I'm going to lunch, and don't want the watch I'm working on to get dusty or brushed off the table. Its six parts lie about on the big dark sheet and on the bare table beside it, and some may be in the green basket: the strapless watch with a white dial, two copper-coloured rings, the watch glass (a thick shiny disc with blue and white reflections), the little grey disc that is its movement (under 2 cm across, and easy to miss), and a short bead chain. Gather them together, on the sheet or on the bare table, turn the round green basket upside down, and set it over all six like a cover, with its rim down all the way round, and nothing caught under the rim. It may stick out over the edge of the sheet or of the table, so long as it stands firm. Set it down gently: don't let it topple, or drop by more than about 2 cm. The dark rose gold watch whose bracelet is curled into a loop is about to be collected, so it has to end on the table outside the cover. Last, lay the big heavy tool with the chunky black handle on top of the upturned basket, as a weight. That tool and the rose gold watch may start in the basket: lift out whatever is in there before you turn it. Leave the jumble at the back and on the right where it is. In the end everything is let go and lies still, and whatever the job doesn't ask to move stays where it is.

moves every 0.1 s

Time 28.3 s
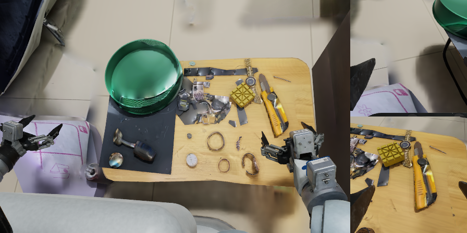C570 R537686301485560578598497521102e529634154 L368685313524556579595502470102e364639164

R487505493497489497460 L512502499499506502460
R475510486494477494460 L524504498499512503460
R470514480492470492469 L541506495498519504460
R469516478492468492487 L551508493497524506463e453483520
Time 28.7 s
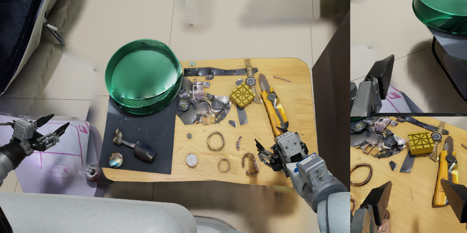C570 R526690295466568565584492553063e545625158 L379687312536559572587506452055e354636170

R467517477492468492500 L563509493497529507475e440484536
R467517478492468492500e557472536 L570511491497533508486
R466517478491467492500e558474546 L573510491497534508500
R467519477491467491500 L572509492497534508500
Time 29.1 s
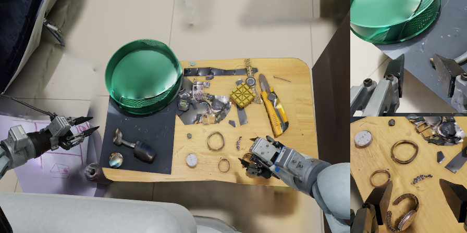C570 R513696286451579535550492586061e567614174 L407691309556568547555512417035e330633192

R467520479492467492500 L572509492497534508500
R467520479492467493500 L569511492497534509500e466499623
R477521484494475494500 L568511493497534509500e498524618
R485521489496482495500 L570512493497536510500e529547614
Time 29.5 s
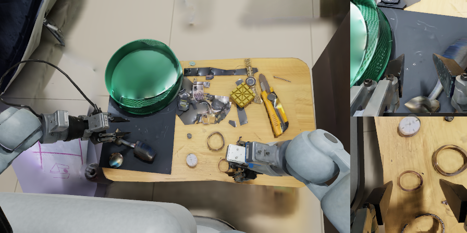C570 R502703280449586509514497599061e584606200 L430695306563575521519511402035e318635228

R493513493497491498500 L578512495497539511500e553554621
R499504497498497499500 L585511495498542511500e571544629
L582514496498541511500e580524625
L572516498498537511500e583503608
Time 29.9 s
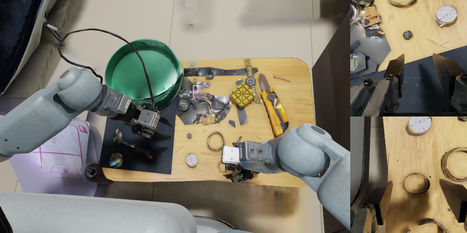C570 R500706278451587503506500600061e587601211 L464700302552583482461505408035e343652274

L544519502499524508500
L524521504500513505500
L508515502499506503500e513492517
L503505500e503492510
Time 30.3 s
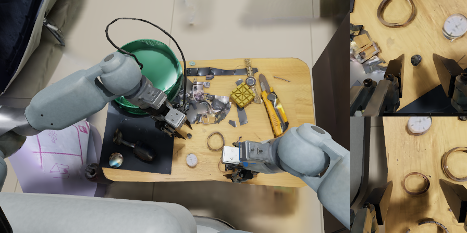C570 R500706278451587503506500600061e587601211 L474706302543586472444501417035e358650290

L499502504
L499501502
hold
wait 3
R501504500
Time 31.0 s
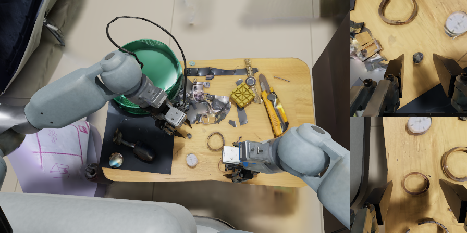C570 R500707278451587503506500600061e587601212 L473706303543586472444501417035e358650291

R501509500
R500511499
R500511497
R500510497
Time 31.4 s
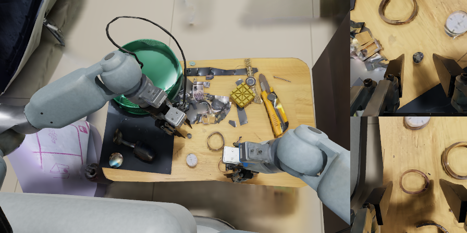C570 R501710279451587503506500600061e588598217 L473706303543586472444501417035e358649291

R500510498
R500510498
R500510497
R500507497
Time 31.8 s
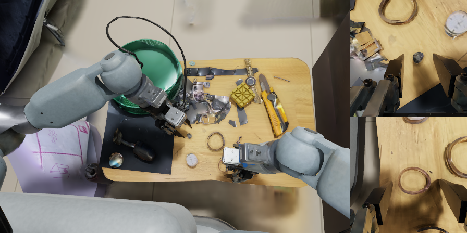C570 R501714279451587504506499600061e589595223 L473706303543586472444501417035e358649291

R500505497
R500504498
R501503497
R501504498e500500501
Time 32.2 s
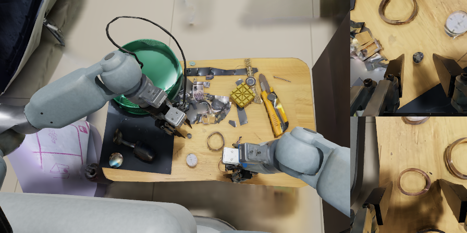C570 R500714279450587504506499600061e589594224 L473706303543586472444501417035e358649291

R501505497
R502504497500500500460
R503502497499500499460
R503504497500500499460e500499500
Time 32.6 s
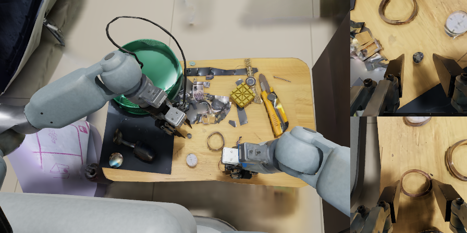C570 R500714279450587503506500600041e589595224 L473706303543586472444501417035e358649291

R502504498500500499460
R502504498500500499460
R503504497500500499460e500502497
R502505498
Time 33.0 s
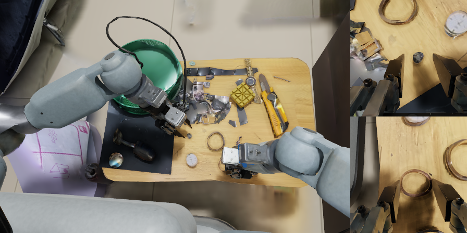C570 R500714279450587504506499600041e589595224 L473706303543586472444501417035e358649291

R502503497
R503502496
R503501497
R500500500500500500490
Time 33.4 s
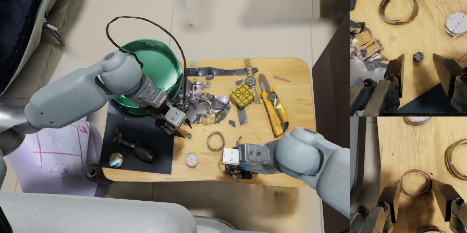C570 R500714279450587504506499600041e589595223 L473706303543586472444501417035e358649291

R500500500
hold
hold
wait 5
L499505499
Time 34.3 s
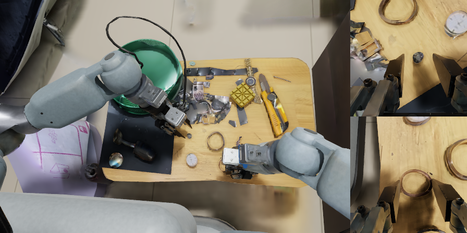C570 R500714279450587504505499600041e589595223 L473706303543586472444501417035e358649291

L499510498
L499513497
L499513498e495492504
L499511499e495489507
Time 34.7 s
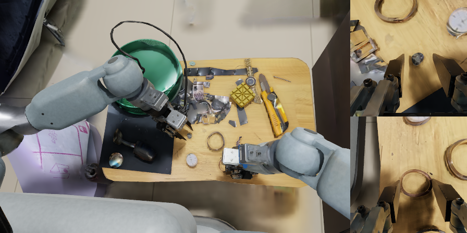C570 R500714279450587504505499600041e589595223 L474710302543586472444501417035e357649291

L497511500
L499511499
L500510499
L500508499e499498501
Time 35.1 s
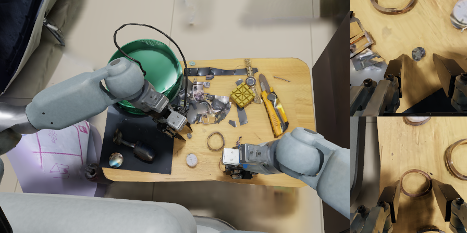C570 R500714279450587504505499600041e589595223 L473714302543586472444501417035e357648291

L500506499e499497502
L499506499
L498505499
L498504499
L498503499
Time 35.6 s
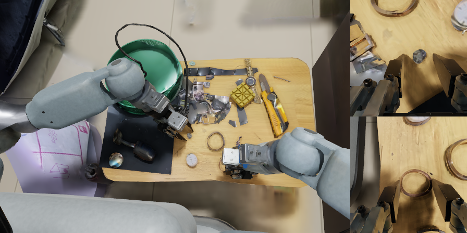C570 R500714279450587504505499600041e589595223 L474714302544586472444502417035e357647292

L498502499500499501465
L498502499500499501465
L498502500501500501476
L499501500501500500486
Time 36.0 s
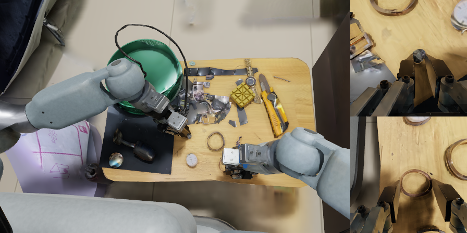C570 R500714279450587504505499600041e589595223 L473714302543586472444501417015e357647292

L499501500500500500486
L499501499500500500486
hold
hold
hold
hold
L500500500
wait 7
L500488500
L499476500500498500490
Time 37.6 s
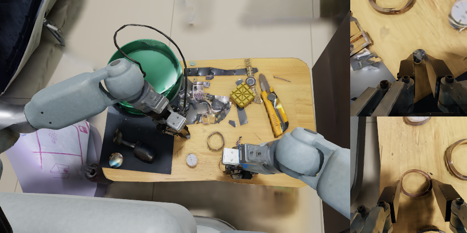C570 R500714279450587504505499600041e589595222 L472712302543586473445501416015e355646291

R499489500500501500490 L485461500501496499490
R498478501 L471454497501494499490
R477470514501506501490 L451464495501493499490e447470478
R461470524502509501490 L441474492501493498490e439466464
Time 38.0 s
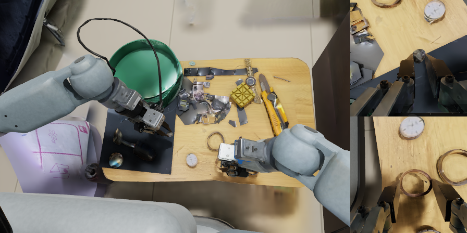C570 R496706281451587507513500599041e588597222 L456699301545586477454501411015e340637284

R447479523501507500490 L433487493501492500490
R441489523500508499490 L434492490501493499490
R439497521499508499490 L433498489500492499490
R436498521499508501490 L433501490500491500490
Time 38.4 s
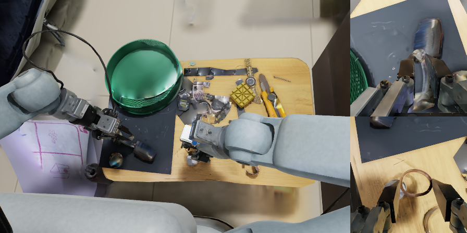C570 R473702292453587514529500596041e580585261 L428697298548586484465502406015e318621262

R435498524500508501490 L436511490500492500490
R436499527501509500490e449515578 L439521491500492500490
R436500527501510500490e442515571 L460529493499493500490
R435500528501509501490 L479534496499495500490
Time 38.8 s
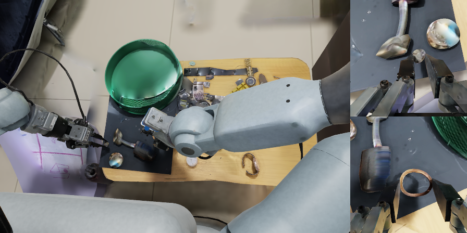C570 R448702302456588521543500590041e560592291 L407707295549586489475502403015e310605246

R437505528501510501490 L495526497
R438509529501510501490 L499519499
R456517519500507501490e448512530 L503508501
R474522513500505501490e461506519 L502502501
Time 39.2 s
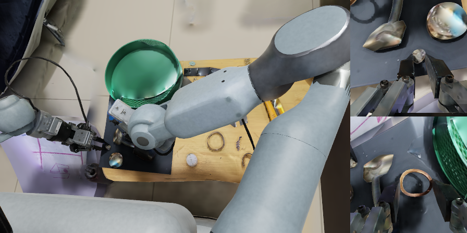C570 R427708311458587526553501585041e539600306 L406713294549586489476502403015e310607247

R493522507500503499490 L502499501
R498516503 L502499501e501505498
R500508501 L502499501e501505498
R499502500e495497502
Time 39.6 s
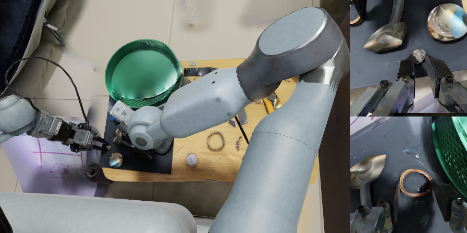C570 R426713312459587527555500584041e535602307 L406713294550586489476502403015e310608246

Re495496502
hold
hold
hold
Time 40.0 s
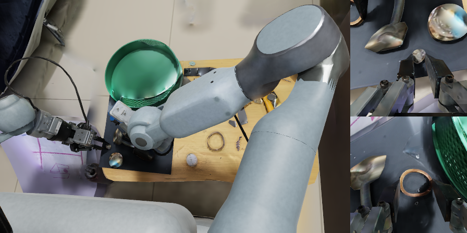C570 R426713312459587527555500584041e534601308 L406713295550586489476502403015e310608246

hold
hold
hold
R500501500500500500514
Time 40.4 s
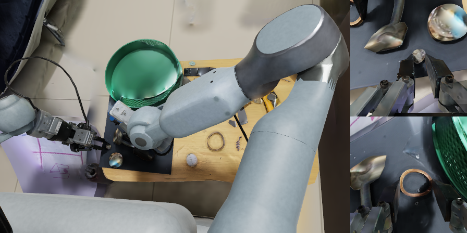C570 R426713312459587527555500584041e534601308 L406713295550586489476502403015e310608246

R500501500500500500512
R500501499500500500510
hold
hold
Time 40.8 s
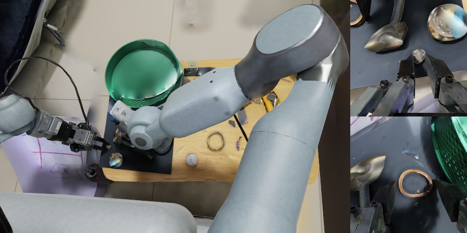C570 R426713313459587527555500583051e535600308 L406713295550586489476502403015e310608246

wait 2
R504485498500495499500
R507471497500490499500
R526468500502479499500 L500500500500500500514
R544475497503470498500 L500500500500500500512
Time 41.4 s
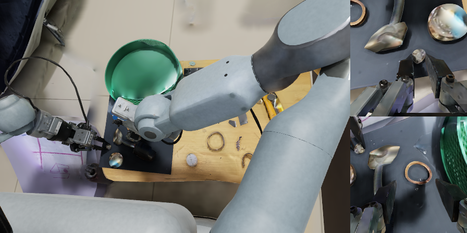C570 R433705309455588516532500595051e541589304 L406713295550586489476502403020e310608246

R560487496503469496487 L501484499500502500509
R559492494502468496487e525450472 L501468499500504500500
R560495495502468496491e517457475 L517453500501508500500
R560496498503468496500 L531448498501511500500
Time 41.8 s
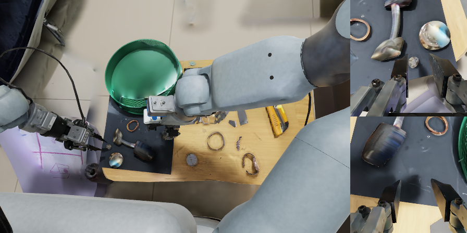C570 R456702303456590494482497598040e552571294 L409700293548586484469499405025e311609248

R560498498503469496500 L552458495502513498529
R559498497503469497500 L561472494502514499529
R558498497503469497500 L567484489501514499520e536559554
R558498496502468496500 L568491490501514498505
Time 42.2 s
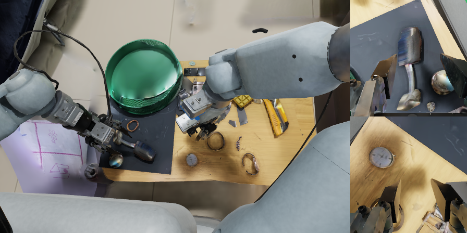C570 R480702299467592478438497578040e555563288 L434691290544587476451501413053e322627266

R558499496502467496500e509495489 L568496487500514498500
R557500496502468497500e512500488 L566500490500513500500
R552503496502470498500 L564507490500513500500e560515559
R550506495502470498500 L563512490500514500500e561506554
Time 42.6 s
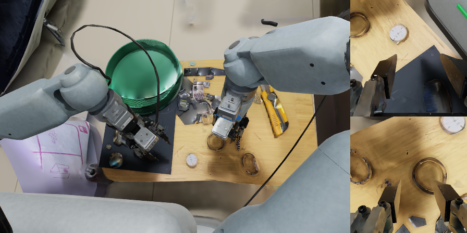C570 R501703297483593468410499544040e558562285 L458691285541586469437502422054e342640286

R536510497502479498500 L549525493500512501500
R521513499501488499500 L540534496500511501500
R508507500500494500500 L520533499500507501500e525499516
R502502501 L508527500500504501500e510492511
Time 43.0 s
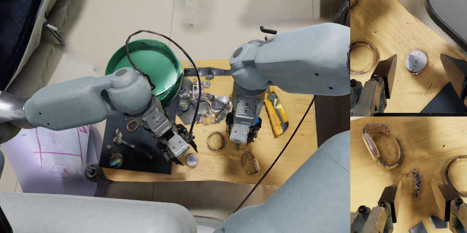C570 R512708295493594466403501523040e559565285 L476701282536586463425502433054e360643298

R499499503e505503497 L499515503
R499499504e505503497 L500505501
R498499504
R499498504
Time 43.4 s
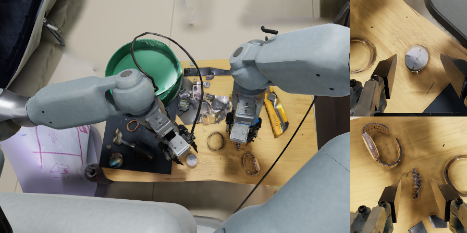C570 R511708295493594466403501523040e560565285 L475705282534586463425501434054e361641299

R499499503
R499499502
hold
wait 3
R500507500 L499506500
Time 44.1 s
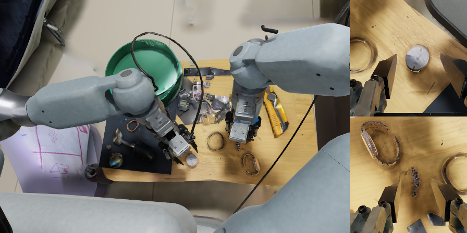C570 R511708296492594467403500523040e560566285 L476705283534586463424502434054e361641299

R500512500500499500500 L499511499
R500513500 L498513498
R499510501500499500500 L498511498e498494503
R500508501 L499509499e498491505
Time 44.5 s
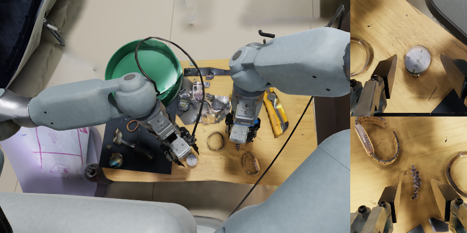C570 R511712296493594467402500522040e560569286 L476709282535586462424502435054e361641299

R500506501 L497508502
R500505501 L498507501
R500505501 L498506501
R500503500500500500460 L498507500
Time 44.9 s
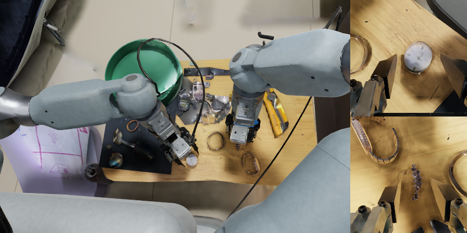C570 R511713296493594467402500522034e559570287 L476711282534586463424502435054e361640300

R499502500500500500460 L499507500
R499501501500500500472 L499505500500499500460e499495502
R500501501500500500488 L499503500500499500460e498495503
R500501501500500500488 L497501501500500501460
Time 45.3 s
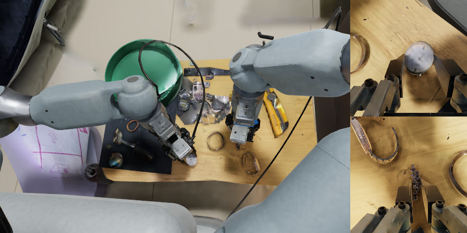C570 R511714296492594467402500522013e559570287 L476713282535586463425502434034e361639300

R500501500500500500488 L498500500500500500467
L498500500500500500466
L498501500500500500466
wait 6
L500488500500499500490
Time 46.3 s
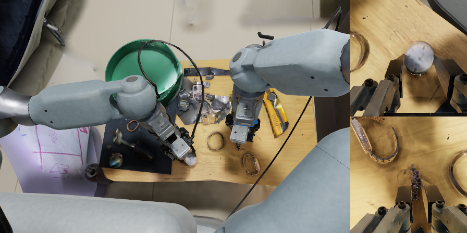C570 R511714296492594467402500522013e559570287 L475713282535586463425501434034e360639300

L500476500500498500490
R498489500500502500490 L493459505500494499490
R497478500500505500490 L485449511500491499490
R477472497501516500490 L467454522501489499490
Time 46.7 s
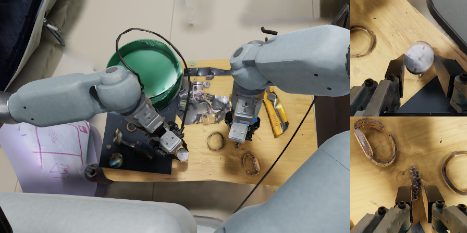C570 R511710296491594467403500525013e560567286 L471700284537586465431500427034e354635300

R458474493501527499490 L454463529501489499490
R443481487500531500490 L443478534501487500490e444468468
R436489485500532500490e501504501 L443487535501487499490e448469462
R433494482500532500490e500514508 L440494536501487500490
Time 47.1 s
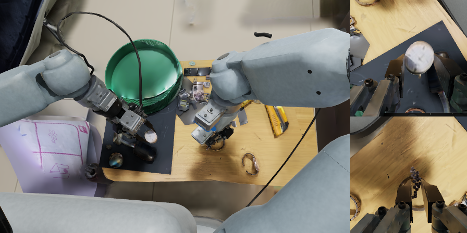C570 R487702293478595477430500571013e559565285 L446691298544586474447501415034e330622284

R430497481499533501490 L440497536501487500490
R431498480499532502490 L441504536500487500490
R431499480499532501490 L441510536500486500490
R430499479499532501490 L448525533500486500490
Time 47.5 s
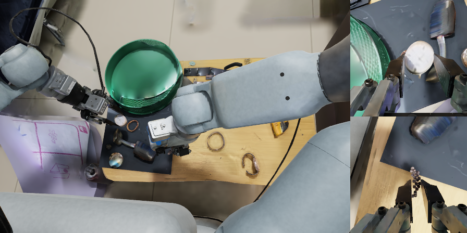C570 R460702288469595493476500597013e555577292 L421694312548586483463502407034e318614269

R429500478499531501490e464549538 L454538528500486500490
R430504478499531502490e446551542 L473541514499490500490
R431509481500533500490e428556542 L487537505498493500490
R446518483499528500490e432549533 L499526500499497499490e503514499
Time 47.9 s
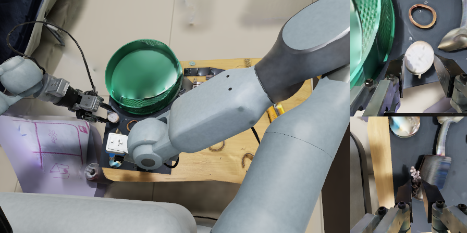C570 R438703283467594505513500599013e541593305 L411707318549586489475502403034e316614263

R460526486499522500490e438539524 L501519500e503513499
R483523491500509500490 L503508501
R498518498 L502501502
R501509500e490494503 L502499502
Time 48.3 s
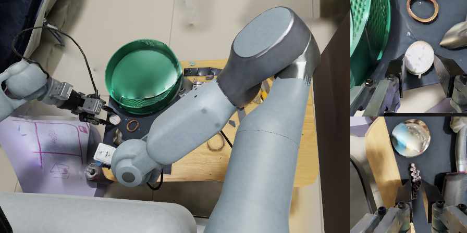C570 R428712279468594511532500595013e525604311 L411712317550586489476501403034e317617263

R501504499e491490503 L502499502
L502499502
hold
hold
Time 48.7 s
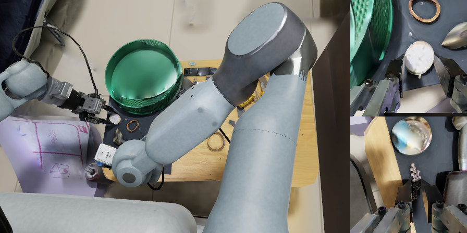C570 R428713279468594511531500595013e523602311 L411712318550586489476502403034e317617263

hold
hold
hold
R500500500499500500514 L500499500500500500514
R500500500499500500512 L500499500500500500512
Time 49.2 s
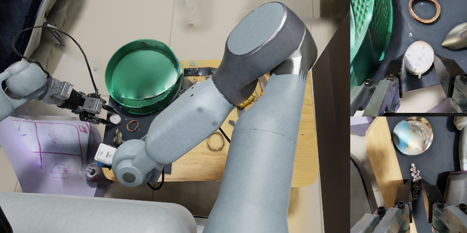C570 R428713279468594510531501595018e523602311 L411712318550586489476502403038e317617263

R500500501500500499509 L500500500500500500510
hold
hold
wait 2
R504485501500496500500 L500483501
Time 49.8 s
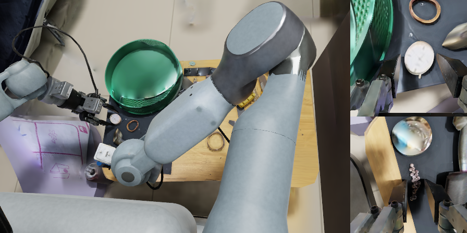C570 R428713279469594510531500595023e523602311 L411712318550586489476502403045e317617263

R509471502500493500500 L500465502
R530471509501485501500 L498447514501496500500
R549479513501477501500e547432475 L496440523501493500500
R564490517501477499540e543427468 L494438534502493500540
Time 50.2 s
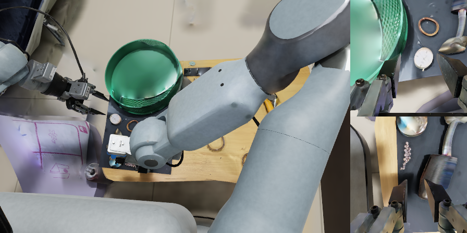C570 R441703282465594501504501600028e538581304 L410691324550586491482500402050e315612263

R566494518501476498540 L494440538501493500540
R568498518500476498540 L493443543501492500534
R566500521501477499524 L493444545502492500515
R566502521501478499512 L492444545501492500505
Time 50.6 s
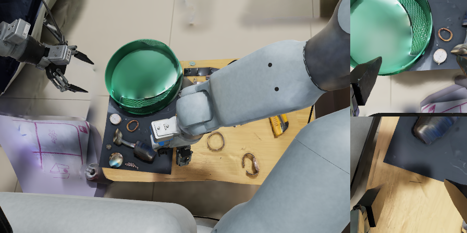C570 R467702288468594488466500594073e550563292 L407668339551586496493500400089e317609269

R566502520500477499500 L491444545501491500500
R562505520500478499500 L491444546501491500500
R557508520501480499500 L491444546501492500500
R541512514501486499500e510507495 L493452540501493499500
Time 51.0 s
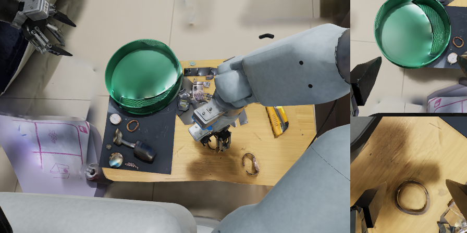C570 R490704295474594479438500578076e554558286 L404646356551586503503501400089e322603279

R526514509501492500500e508512500 L492461532501494500500
R509509502499496501500 L494481517500497501500
R503504500 L497494506
L498502500
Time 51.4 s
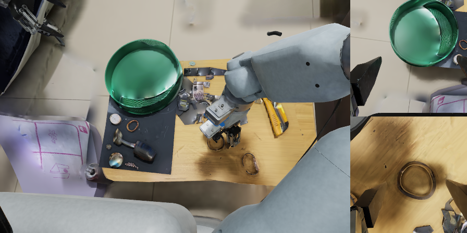C570 R495707297475594478434500575076e556561286 L403639362550586505507502400089e324595282

R498500499
R498500499
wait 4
R501505501
R501510502
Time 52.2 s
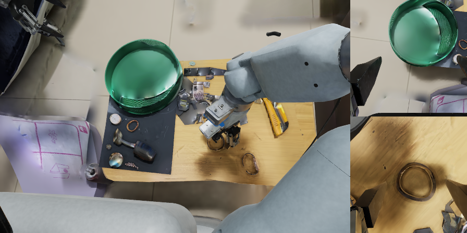C570 R494708297475594477434501575076e555561287 L402639362550586505507501400089e324595282

R501511502
R501509501
R501507502
R501505501
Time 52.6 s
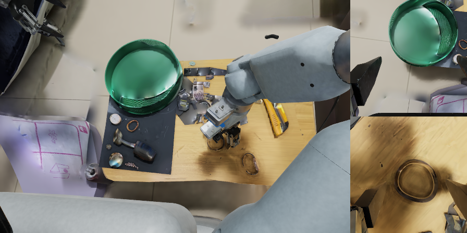C570 R495711298475594477434501575076e555564289 L402639362550586505507501400089e324595282

R501505501
R501506501
R501507500
R500504500
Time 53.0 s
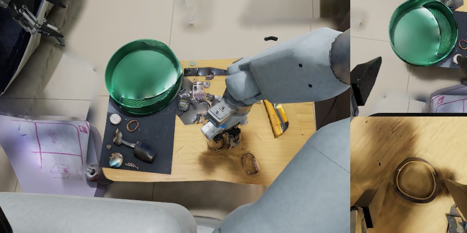C570 R495714298475594477434501575076e555565289 L402639362550586505507501400089e324595282

R500502500501500500460
R500500501501500500460
R501500500500500500460
R501500499500500500460
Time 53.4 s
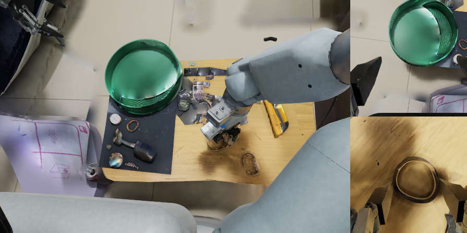C570 R495714298475594478433500575058e555566289 L402639362550586505507501400089e324595282

R501500499500500500460
R501500500500500500460
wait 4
R499489500500502500490
R498478500500503500490
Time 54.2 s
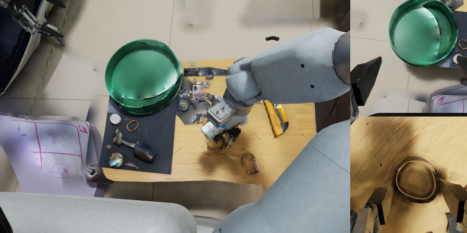C570 R495712298475594477434500575058e555565289 L402639362550586505507501400089e324595282

R478473505500509500490
R459473509500514499490
R443481510501515500490
R435489511501516500490e485511519
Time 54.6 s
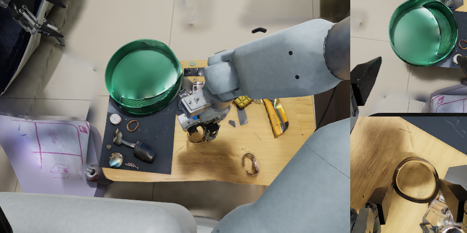C570 R481703301471594483450500587058e552560288 L402639362550586505507501400089e324595282

R432496509500516500490e482521525
R429499509500517501490
R431505510500517501490
R434510511500516501490
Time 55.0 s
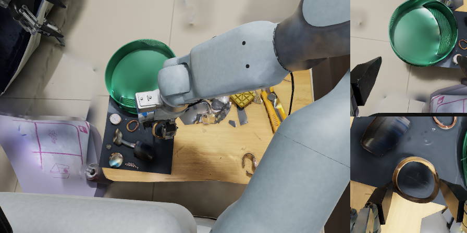C570 R451703306468595493478500598058e542570300 L402639362550586505507501400089e324595282

R453518507500512501490
R471524503500508501490e473521518
R489522500499504500490e479510512
R497517500
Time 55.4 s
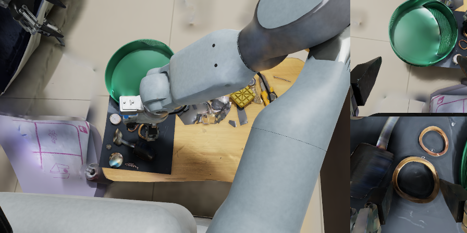C570 R440710307466594496488500599058e533578307 L402639362550586505507501400089e324595282

R501510501
R499504500
hold
hold
hold
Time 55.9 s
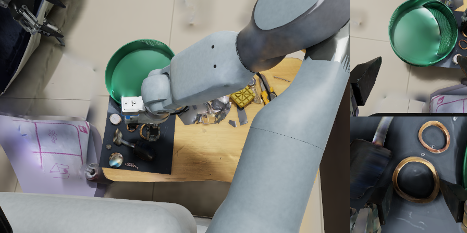C570 R441713307467594495488501599058e532579307 L402639362550586505507501400089e324595282

R499500500500500500514
R499500500500500500512
R499500500500500500510
hold
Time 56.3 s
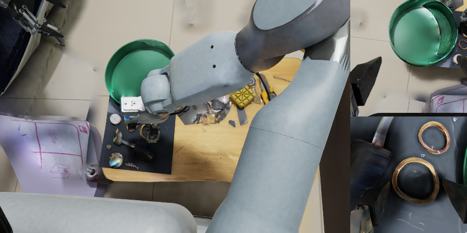C570 R441713307467594495488501599068e532579307 L402639362550586505507501400089e324595282

hold
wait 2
R500483501500501500500
R500465501501503501500
R500447514501506503500
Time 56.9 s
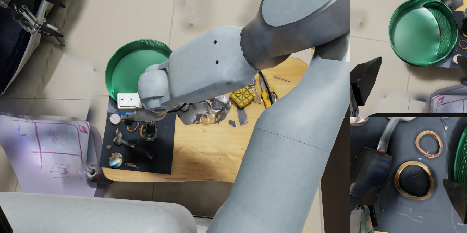C570 R440704308466594496492501600068e534574305 L402639362550586505507501400089e324595282

R501438523501508503500e514453477
R502449546502509503473e505458482
R503464561502508504473
R506484574502510503481
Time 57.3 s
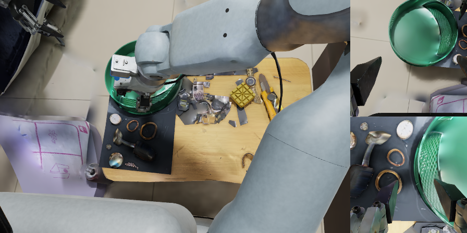C570 R440687322461592500501501600047e537562299 L402639362550586505507501400089e324595282

R505493577502510503494e492504505
R504499576501510504500e488510510
R506501576501510504500
R507502577501510503500
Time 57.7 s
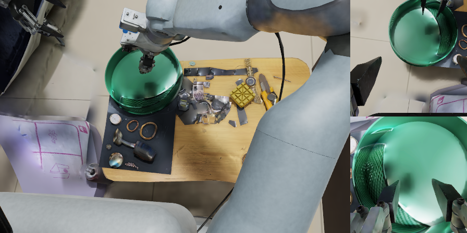C570 R441686355456590507516500599042e533567303 L402639362550586505507501400089e324595282

R505503576501510503500
R504511571502510503500
R505520566501510503500
R504526541500507503500e491538511
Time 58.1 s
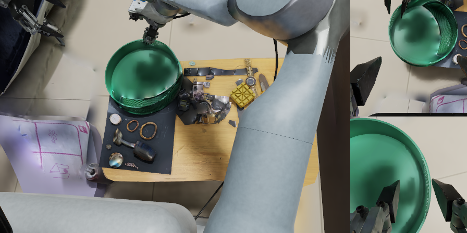C570 R442691381454588514529500596042e525577309 L402639362550586505507501400089e324595282

R504526522501505502500e499532506
R502515506
R501505502
R501499502
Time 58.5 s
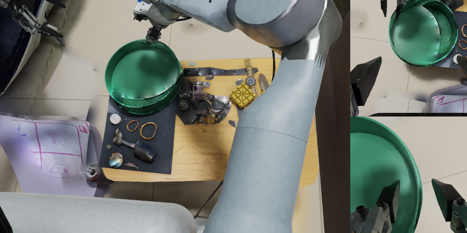C570 R442696384453587515532501595042e525585310 L402639362550586505507501400089e324595282

R502499502
hold
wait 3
R500514500
R499529500
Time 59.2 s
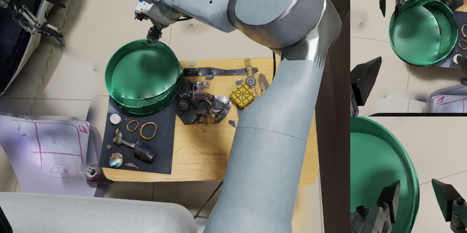C570 R443699385453587516532500595042e525586311 L402639362550586505507501400089e324594282

R499533498
R499527498 Le498487496
R500513500500500499460e501514501 Le498487496
R500505500500500499460e502509500 L496500501
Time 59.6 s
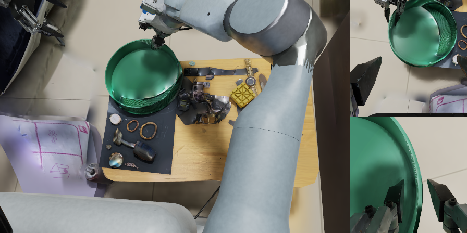C570 R443708384454587515531500595021e523593312 L403638362550586505507501400089e323592282

R498500500500500501469
R500500500500500500489
R500501500500500500495
R500500500500500500495
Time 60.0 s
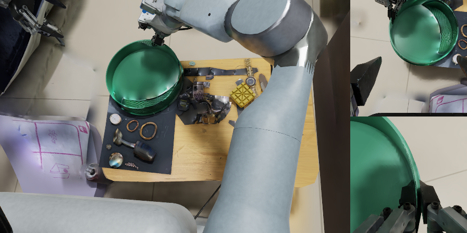C570 R442708384453587515531500595006e524593311 L402639362550586504507501400089e323592282

R500500500500500500495
R500489500
R500479500501500499495
R501459501508501498495
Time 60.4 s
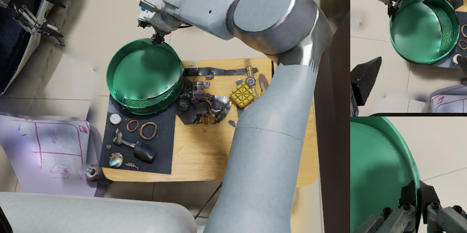C570 R444703385456588518532497595006e526589310 L402639362550586505507501400089e323591282

R499444500513502497495 Le499487497
R498432496518500497495 Le499483496
R497427494521498496495e528455478 L498501501
R500431493524496496495
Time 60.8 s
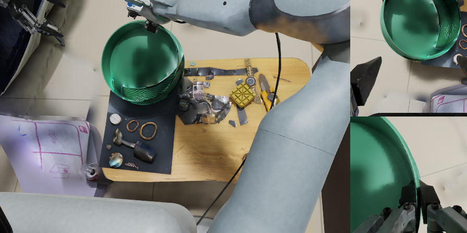C570 R446681387461583540534473590006e536574305 L402638362550586505507502400089e323588281

R499436493526494496495
R500445490526493498495 Le500483496
R501450489527493500495 Le500481495
R506459486526493501495 L514496505500501501500
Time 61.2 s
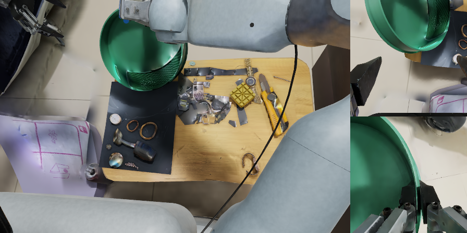C570 R448654386459559569525434571006e547565295 L403638362550586504507501400089e325584282

R508463484526493502495e525496480 L534491509500503501500
R511470482526496504495 L553486513500505501500
R514475481526497505495 L560483517499506502500e542471538
R515486478525499505495 L548485515500503501500e536471528
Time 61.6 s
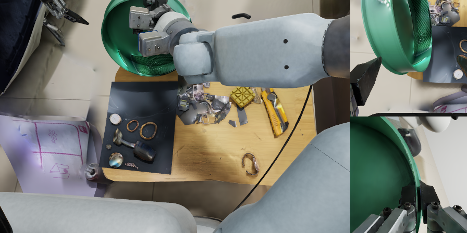C570 R452641382453529583525414544006e556567289 L422634366549587499499499400089e335579294

R516492477525501506495 L529489513
R513501474524501506495 L508495509
R513507474523501506495 L502498504
R508509485512500503495 L497498503e503482496
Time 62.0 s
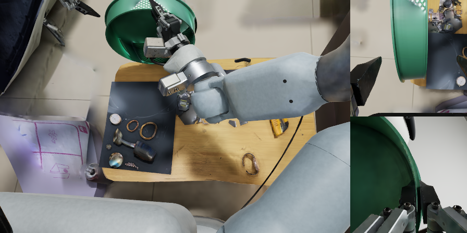C570 R459638373453490588534406507006e559583292 L431632369549587499499500400089e341575298

R503508496e503513500 L497498503e503482496
R499497500e503505498 L495499504
R500497501 L497499503
R499497501 L498499502
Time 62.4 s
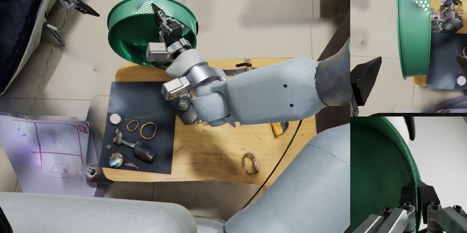C570 R459639372453489587534406507006e560586291 L430632369549587500500500400089e341572297

R499497501
R500497500
R500498500
hold
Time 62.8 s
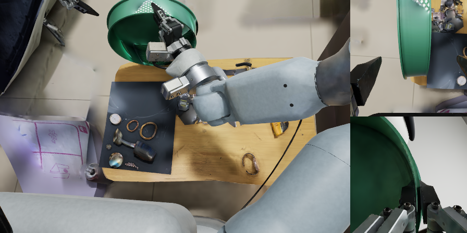C570 R459639372453489587534406507006e560586291 L430632369549587500500500400089e341571297

hold
hold
L506512500
L511522499499499500500
L510521496
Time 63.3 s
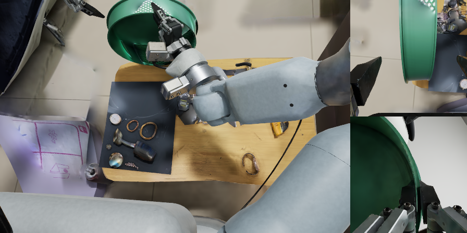C570 R459639372453489587534406506006e560586291 L432636370549587501501501400089e342572298

L509517496e506494503
L508515498499500500500e507491502
L505516497
L505513498
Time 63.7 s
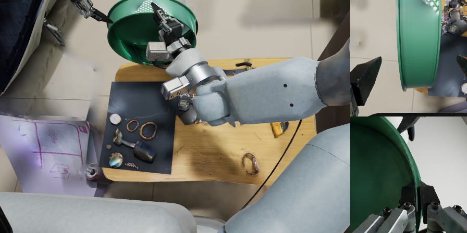C570 R459639372453489587534406506006e560586291 L435641370549587501502500400089e344571299

L505511497498500500500
L504510497e505494502
L503509499e505491501
L501507501
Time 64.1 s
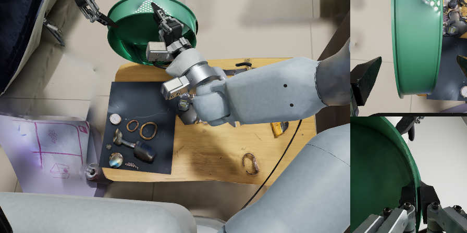C570 R459639372453489587534406506006e560586291 L437645369549587499501498400089e345570300

L502506500
L503506499
L502506498499499500460
L501504498499500500460e502495500
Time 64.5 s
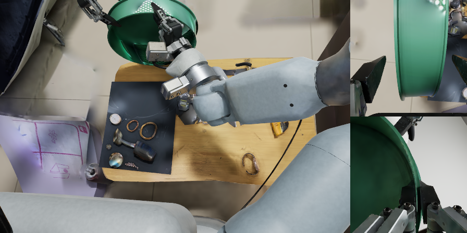C570 R459639372453489587534406506006e560586291 L438646370549587499502498400070e346569300

L500502498500500500460e502494499
L499501499500500501460
L499500499500500501460
L499501499500500500460
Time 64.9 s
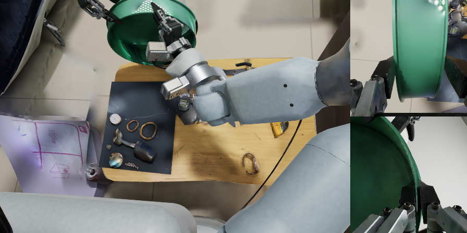C570 R459639372453489587534406506006e560586291 L438646370549587500502498400053e347568300

L500501499500500500460
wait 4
R500500500500500500527
R500500500500500500527
R500500500500500500522
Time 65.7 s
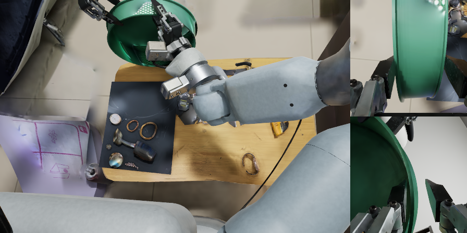C570 R459638372453488587534406506025e560585291 L437647369548588499502498400053e346568300

R500502500500500500507 L500498501
R500503500 L500498501
R500502500 L501498501
L501498501
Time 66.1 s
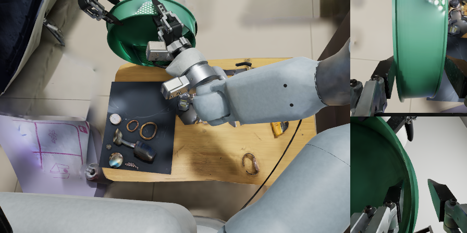C570 R459638372453488587534406506031e560586291 L437647369548588499502498400053e346568300

hold
R509503482
R518506465
R520519456491501499500
R515527454484501498500e525499471 Le504491499
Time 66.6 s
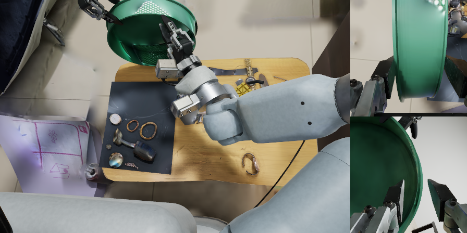C570 R466643359453495588533406512031e566585285 L438647369549587499502498400053e346568300

R505532459475501498500e522492471 Le505489499
R498536465468502497500 L498500501
R489530466467502497505 L494501490509503498490
R484527465467501498505 L489502480517505495490
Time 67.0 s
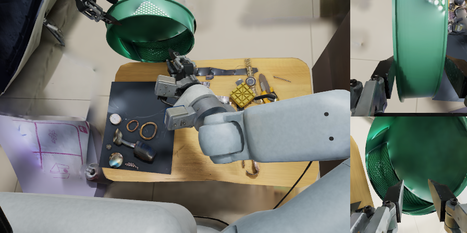C570 R466661344458539582530421553034e570580278 L435647369550586507501508400053e342567295

R473525461471500498500 L488504468520508493490
R465525458475501498500 L491507464522510492490
R457526454474500498500e459489542 L490512463522509492490
R455525454474499498500e451484543 L489517463521508492490
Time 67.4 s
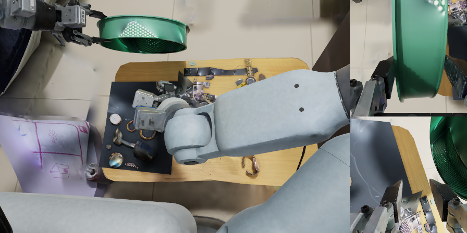C570 R453674325462571559529449581036e560576288 L428649360559575530493542410053e322577274

R455522459475499497500 L490521465521509492490
R457523461475501497500 L490525466520509492490
R456524461475501498500e446492531 L489529467519508492490
R456526460474501498500e443490528 L488529469519508491490
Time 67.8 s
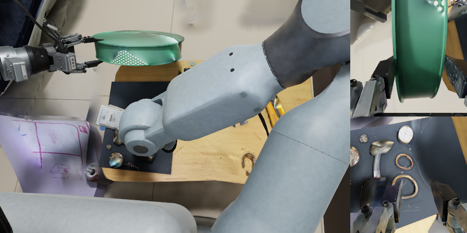C570 R436686305466590527529483594036e539574302 L422657351570556545487572431053e311591252

R464531469480501498500 L487529472519508491490
R469537474484501499500 L485530475519508491490
R483537482490501499500e469520515 L482533478519508490490
R493532495e478514509 L478536482519507491490
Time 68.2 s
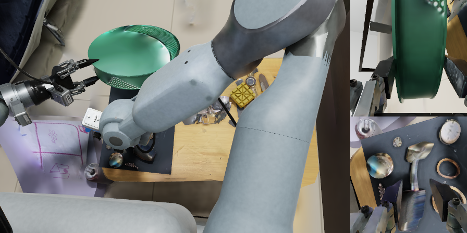C570 R426699296468594510530500596036e524579310 L415667343581530551489592462053e309596243

R501519500 L473541485518506492490
R501507498 L472543487518507491490
L467551491518506492490
L462558493518506494490e523539563
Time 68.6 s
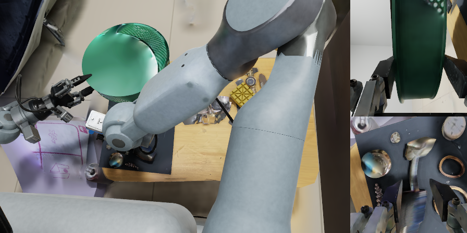C570 R426702296468594509530500595036e522580310 L405680340588504548498600494053e314598262

L470555494511505497490e520544541
L479545500504501499490
L493519501
L498506500
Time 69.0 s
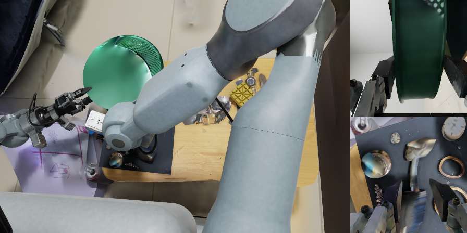C570 R426702296468594510530500595036e522580310 L398695339590500545499600502053e319610272

hold
L500497501
L501497501
L500497500
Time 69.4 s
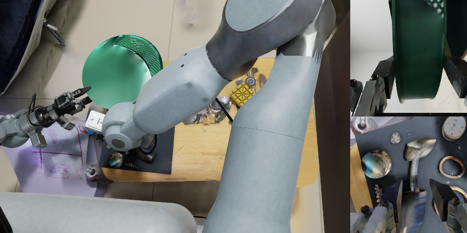C570 R426702296468594510530500595036e522580310 L398695339589500545499600502053e319610272

L501498500
hold
hold
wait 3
R500509500
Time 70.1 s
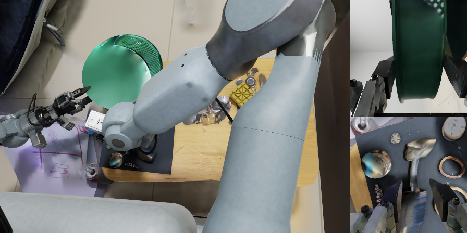C570 R426702296468594510530500595036e522581311 L398694339589500545500600501053e319610273

R499516500
R501518498
R501513499
R501510499
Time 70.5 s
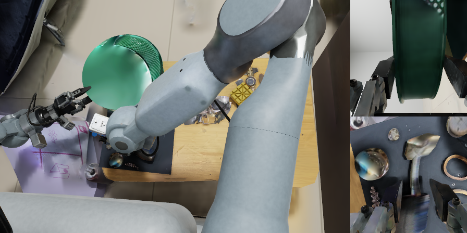C570 R426707296468594510530500595036e521584311 L398694339589499545500600501053e319610273

R501509499
R501509499
R501508500e503512501
R501507500e504512500
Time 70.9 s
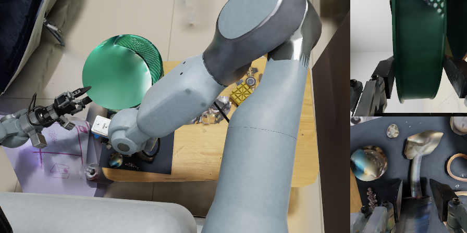C570 R425711296468594510530500596036e520588312 L398694339589499545500600501053e319610273

R501507500
R501506500
R502505500
R501503500500500500464
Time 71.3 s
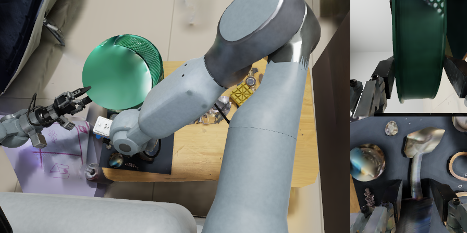C570 R426713296468594510530500595031e521590312 L398694339589499545500600501053e319610273

R501501500500500500464
R501500500500500500475
R501500500500500500488
R501501500500500500487
R501501500500500500487
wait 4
R500490500
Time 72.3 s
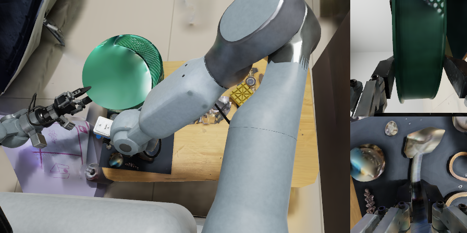C570 R425713296468594510530500595013e521590312 L398694339589499545500600501053e319610273

R500480500
R501468501
R502463501
R502466501
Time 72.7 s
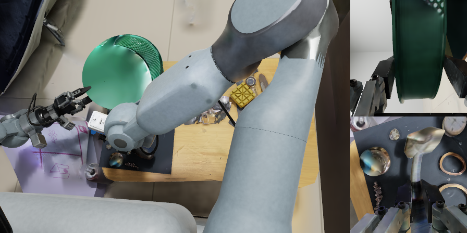C570 R427702296469594509531501595013e525581310 L398694339589499545500600501053e319610273

R511470501 Le497503493
R521472500e519463485 Le497504492
R525472500e519457480 L498501499
R518479501 L499502499
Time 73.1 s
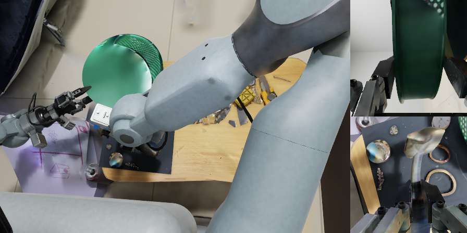C570 R435691296468594509530501595013e533568304 L398694339589499545500600501053e319611271

R522484502
R529485500e520469477
R534484501e520462471
R525487502
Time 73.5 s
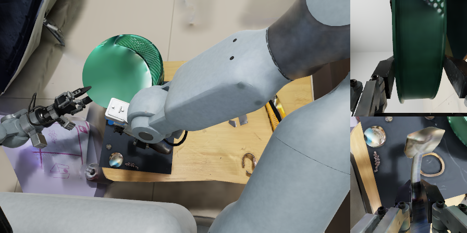C570 R446685296468594509530501595013e541558295 L398694339589499545500600501053e318611270

R523488501 L499501491
R526487500e514474473 L499501482500502500490e494502486
R517491501e501473481 L500502470e492501481
R506496502 L499501466500502499490
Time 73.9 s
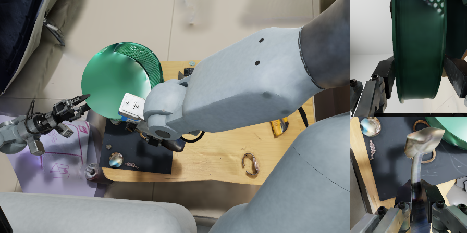C570 R453682297468594510530500595013e545550287 L397695331590500543500600502053e316611266

L501500470500503499490
Re487487498 L501501470499503499490
Re484484498 L500500466500503499490
L499502463499503500490e493499482
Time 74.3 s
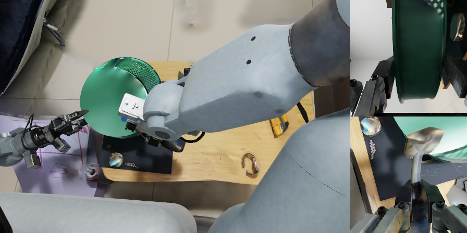C570 R453682297468594510530500595013e542546287 L397695317592499539500600502053e315610262

L499503464499503500490e494500482
L500503465500503499490
Re487488498 L501502466500503499490
Re486487498 L500504469
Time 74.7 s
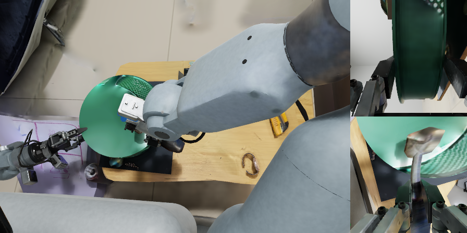C570 R453682296468594510530501595013e540545287 L397697304594499535500600502053e313610257

R502500501 L500504474499502500490
L501504478
L500502483500502499490
L500502485e499504493
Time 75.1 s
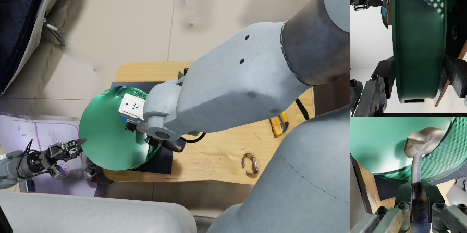C570 R453682297468594510530500595013e539544286 L397698297594499533500600501053e313610256

Re492493499 L500502491e498503492
Re492494499 L499502494
L500502494
L500502492
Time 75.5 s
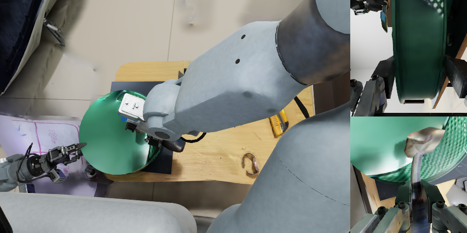C570 R453682297468594510530500595013e537542286 L397699294595499532500600501053e312611254

L501501492500501500490
L501501492
L500501492
L500500493500501499490
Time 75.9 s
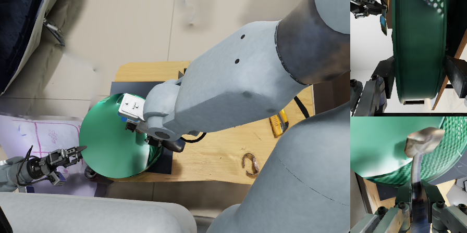C570 R453682296468594510530500595013e537542286 L397699292595500532500600502053e312611254

L501500495
hold
hold
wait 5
L500504503500502500490
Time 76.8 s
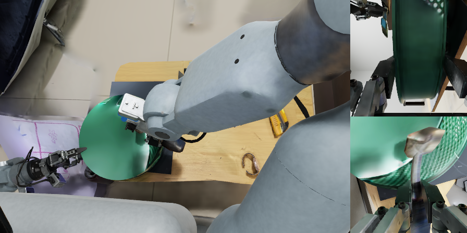C570 R453682296468594510530500595013e537542286 L397699290595499531501600501053e313611254

L500508505500503500490
L500507506
L499505505
L500505503500501500490
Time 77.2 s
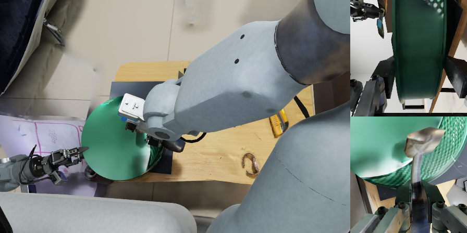C570 R453682296468594510530500595013e537542286 L397703292596499528501600501053e314614256

L500506502
L500505502
L499505501e500506496
L499506502e500506495
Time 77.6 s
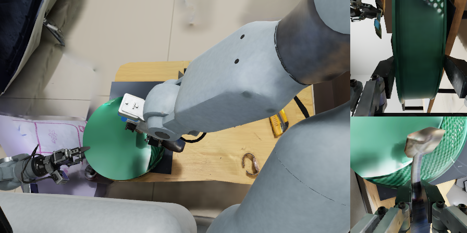C570 R453682296468594510530500595013e537542286 L397704292596498527501600501053e314616257

L499505501
L499504501
L499503501
L499503501
L499503501
L499503500
L499502500
L499502500
L499502500
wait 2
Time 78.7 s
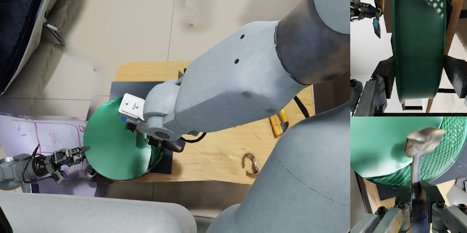C570 R453682296468594510530500595013e536542286 L397705292596498527501600501053e314617256

hold
R491503502 L500501500500500500519
R482507504500499500490 L500500500500500500519
R470510508500497500490 L500499500500500500516
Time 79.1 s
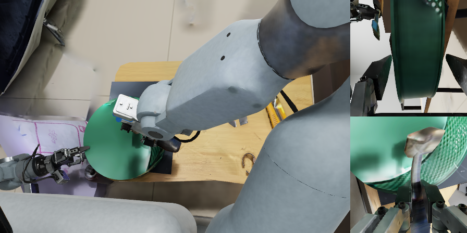C570 R449684297468594509529501596013e532544290 L397706292596500528500600501068e314617256

R464513509 L501498500500500499505
R452518512501497500490e471536535 L493498497
R443523514501496501490e469547539 L485498495
R450524510499497502490 L471498493
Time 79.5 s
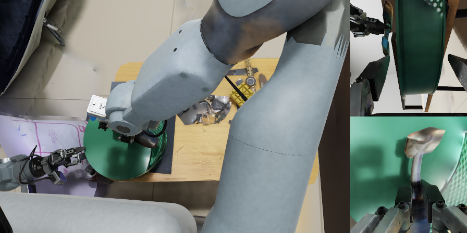C570 R430691301468594508524500597013e520556303 L393705291596498527502600501071e314616255

R466523508500498501490 L462495492e494493483
R485519506e496532515 L463479503e490480475
R495515503e509532511 L469462516
R499508500 L479457521
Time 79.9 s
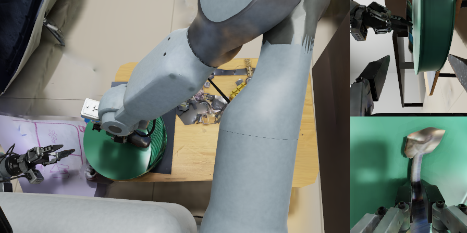C570 R424698302468594508523500597013e516567308 L380697292596500528500600500071e311609248

R499502501 L488462517
R500500502 L496479508
R500500503e505506501 L499492503
R500500502e505506501 L502499498
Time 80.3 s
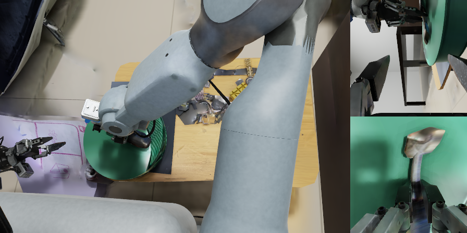C570 R424699302468594508523500597013e516568309 L376688296596500528500600501071e310603244

R500500502 L501499499
hold
hold
hold
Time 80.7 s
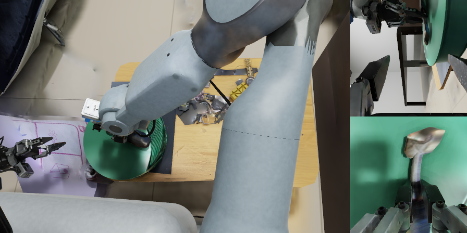C570 R424699302467594508523500597013e517569309 L377688296596499528500600501071e310604243

hold
R500500500500500499520
R500500500500500500520
R499500500500500500517
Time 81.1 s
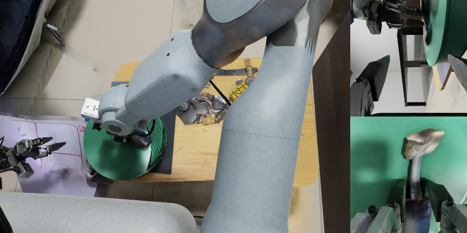C570 R424699303468594508523500597029e517569309 L377688296596499528501600501071e310604243

R500500499499500500506
hold
hold
hold
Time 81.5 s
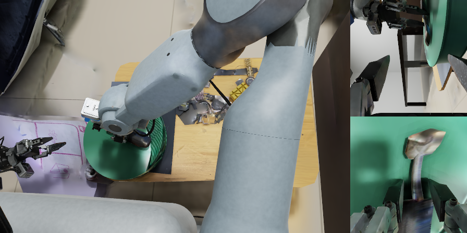C570 R424699302467594507523500597032e517569309 L377688296596499528501600501071e310604243

hold
R500482500
R500463500
R518455500
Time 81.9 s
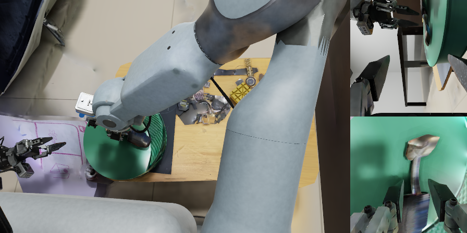C570 R424692302468595507524501597032e519564307 L377688296596499528501600501071e310604242

R539457497
R559475495
R567491493e550472457
R564501491e538473459
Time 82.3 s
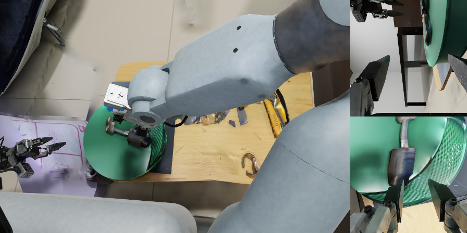C570 R448681302467594507523501597032e542552291 L377688296596499528501600501071e310604242

R556501494
R532500496
R510500497e503494493
R500500498e495495500
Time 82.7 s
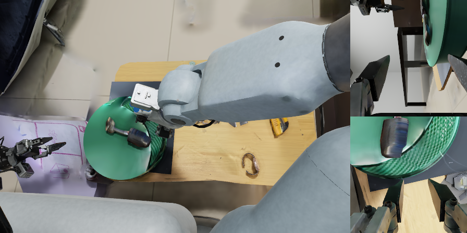C570 R459681301467594507524500597032e549549283 L377688296596499528501600501071e310604242

hold
R499500498
R499500498
hold
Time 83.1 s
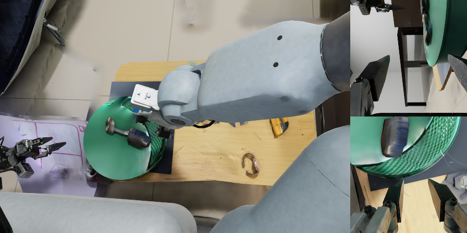C570 R459681301468594507523501597032e549548283 L377688296596499528501600501071e310604242

hold
hold
hold
hold
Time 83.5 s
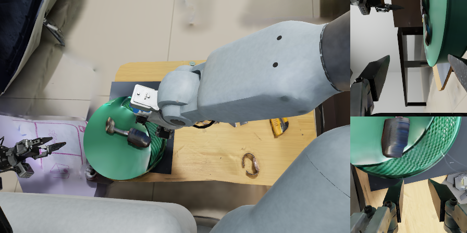C570 R459681300467594507523501597032e549548283 L377688296596499528501600501071e310604242

hold
hold
hold
hold
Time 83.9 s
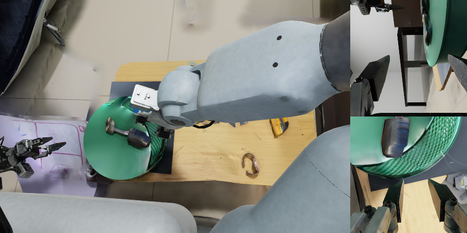C570 R459681300467594507523501597032e549548283 L377688296596499528501600501071e310604242

hold
hold
hold
hold
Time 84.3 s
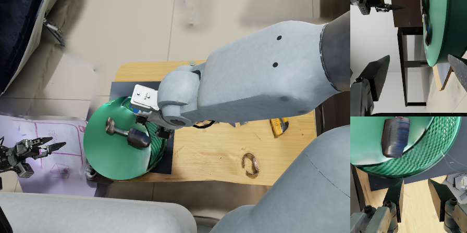C570 R459681300468594507523501597032e549548283 L377688296596499528501600501071e310604242

done
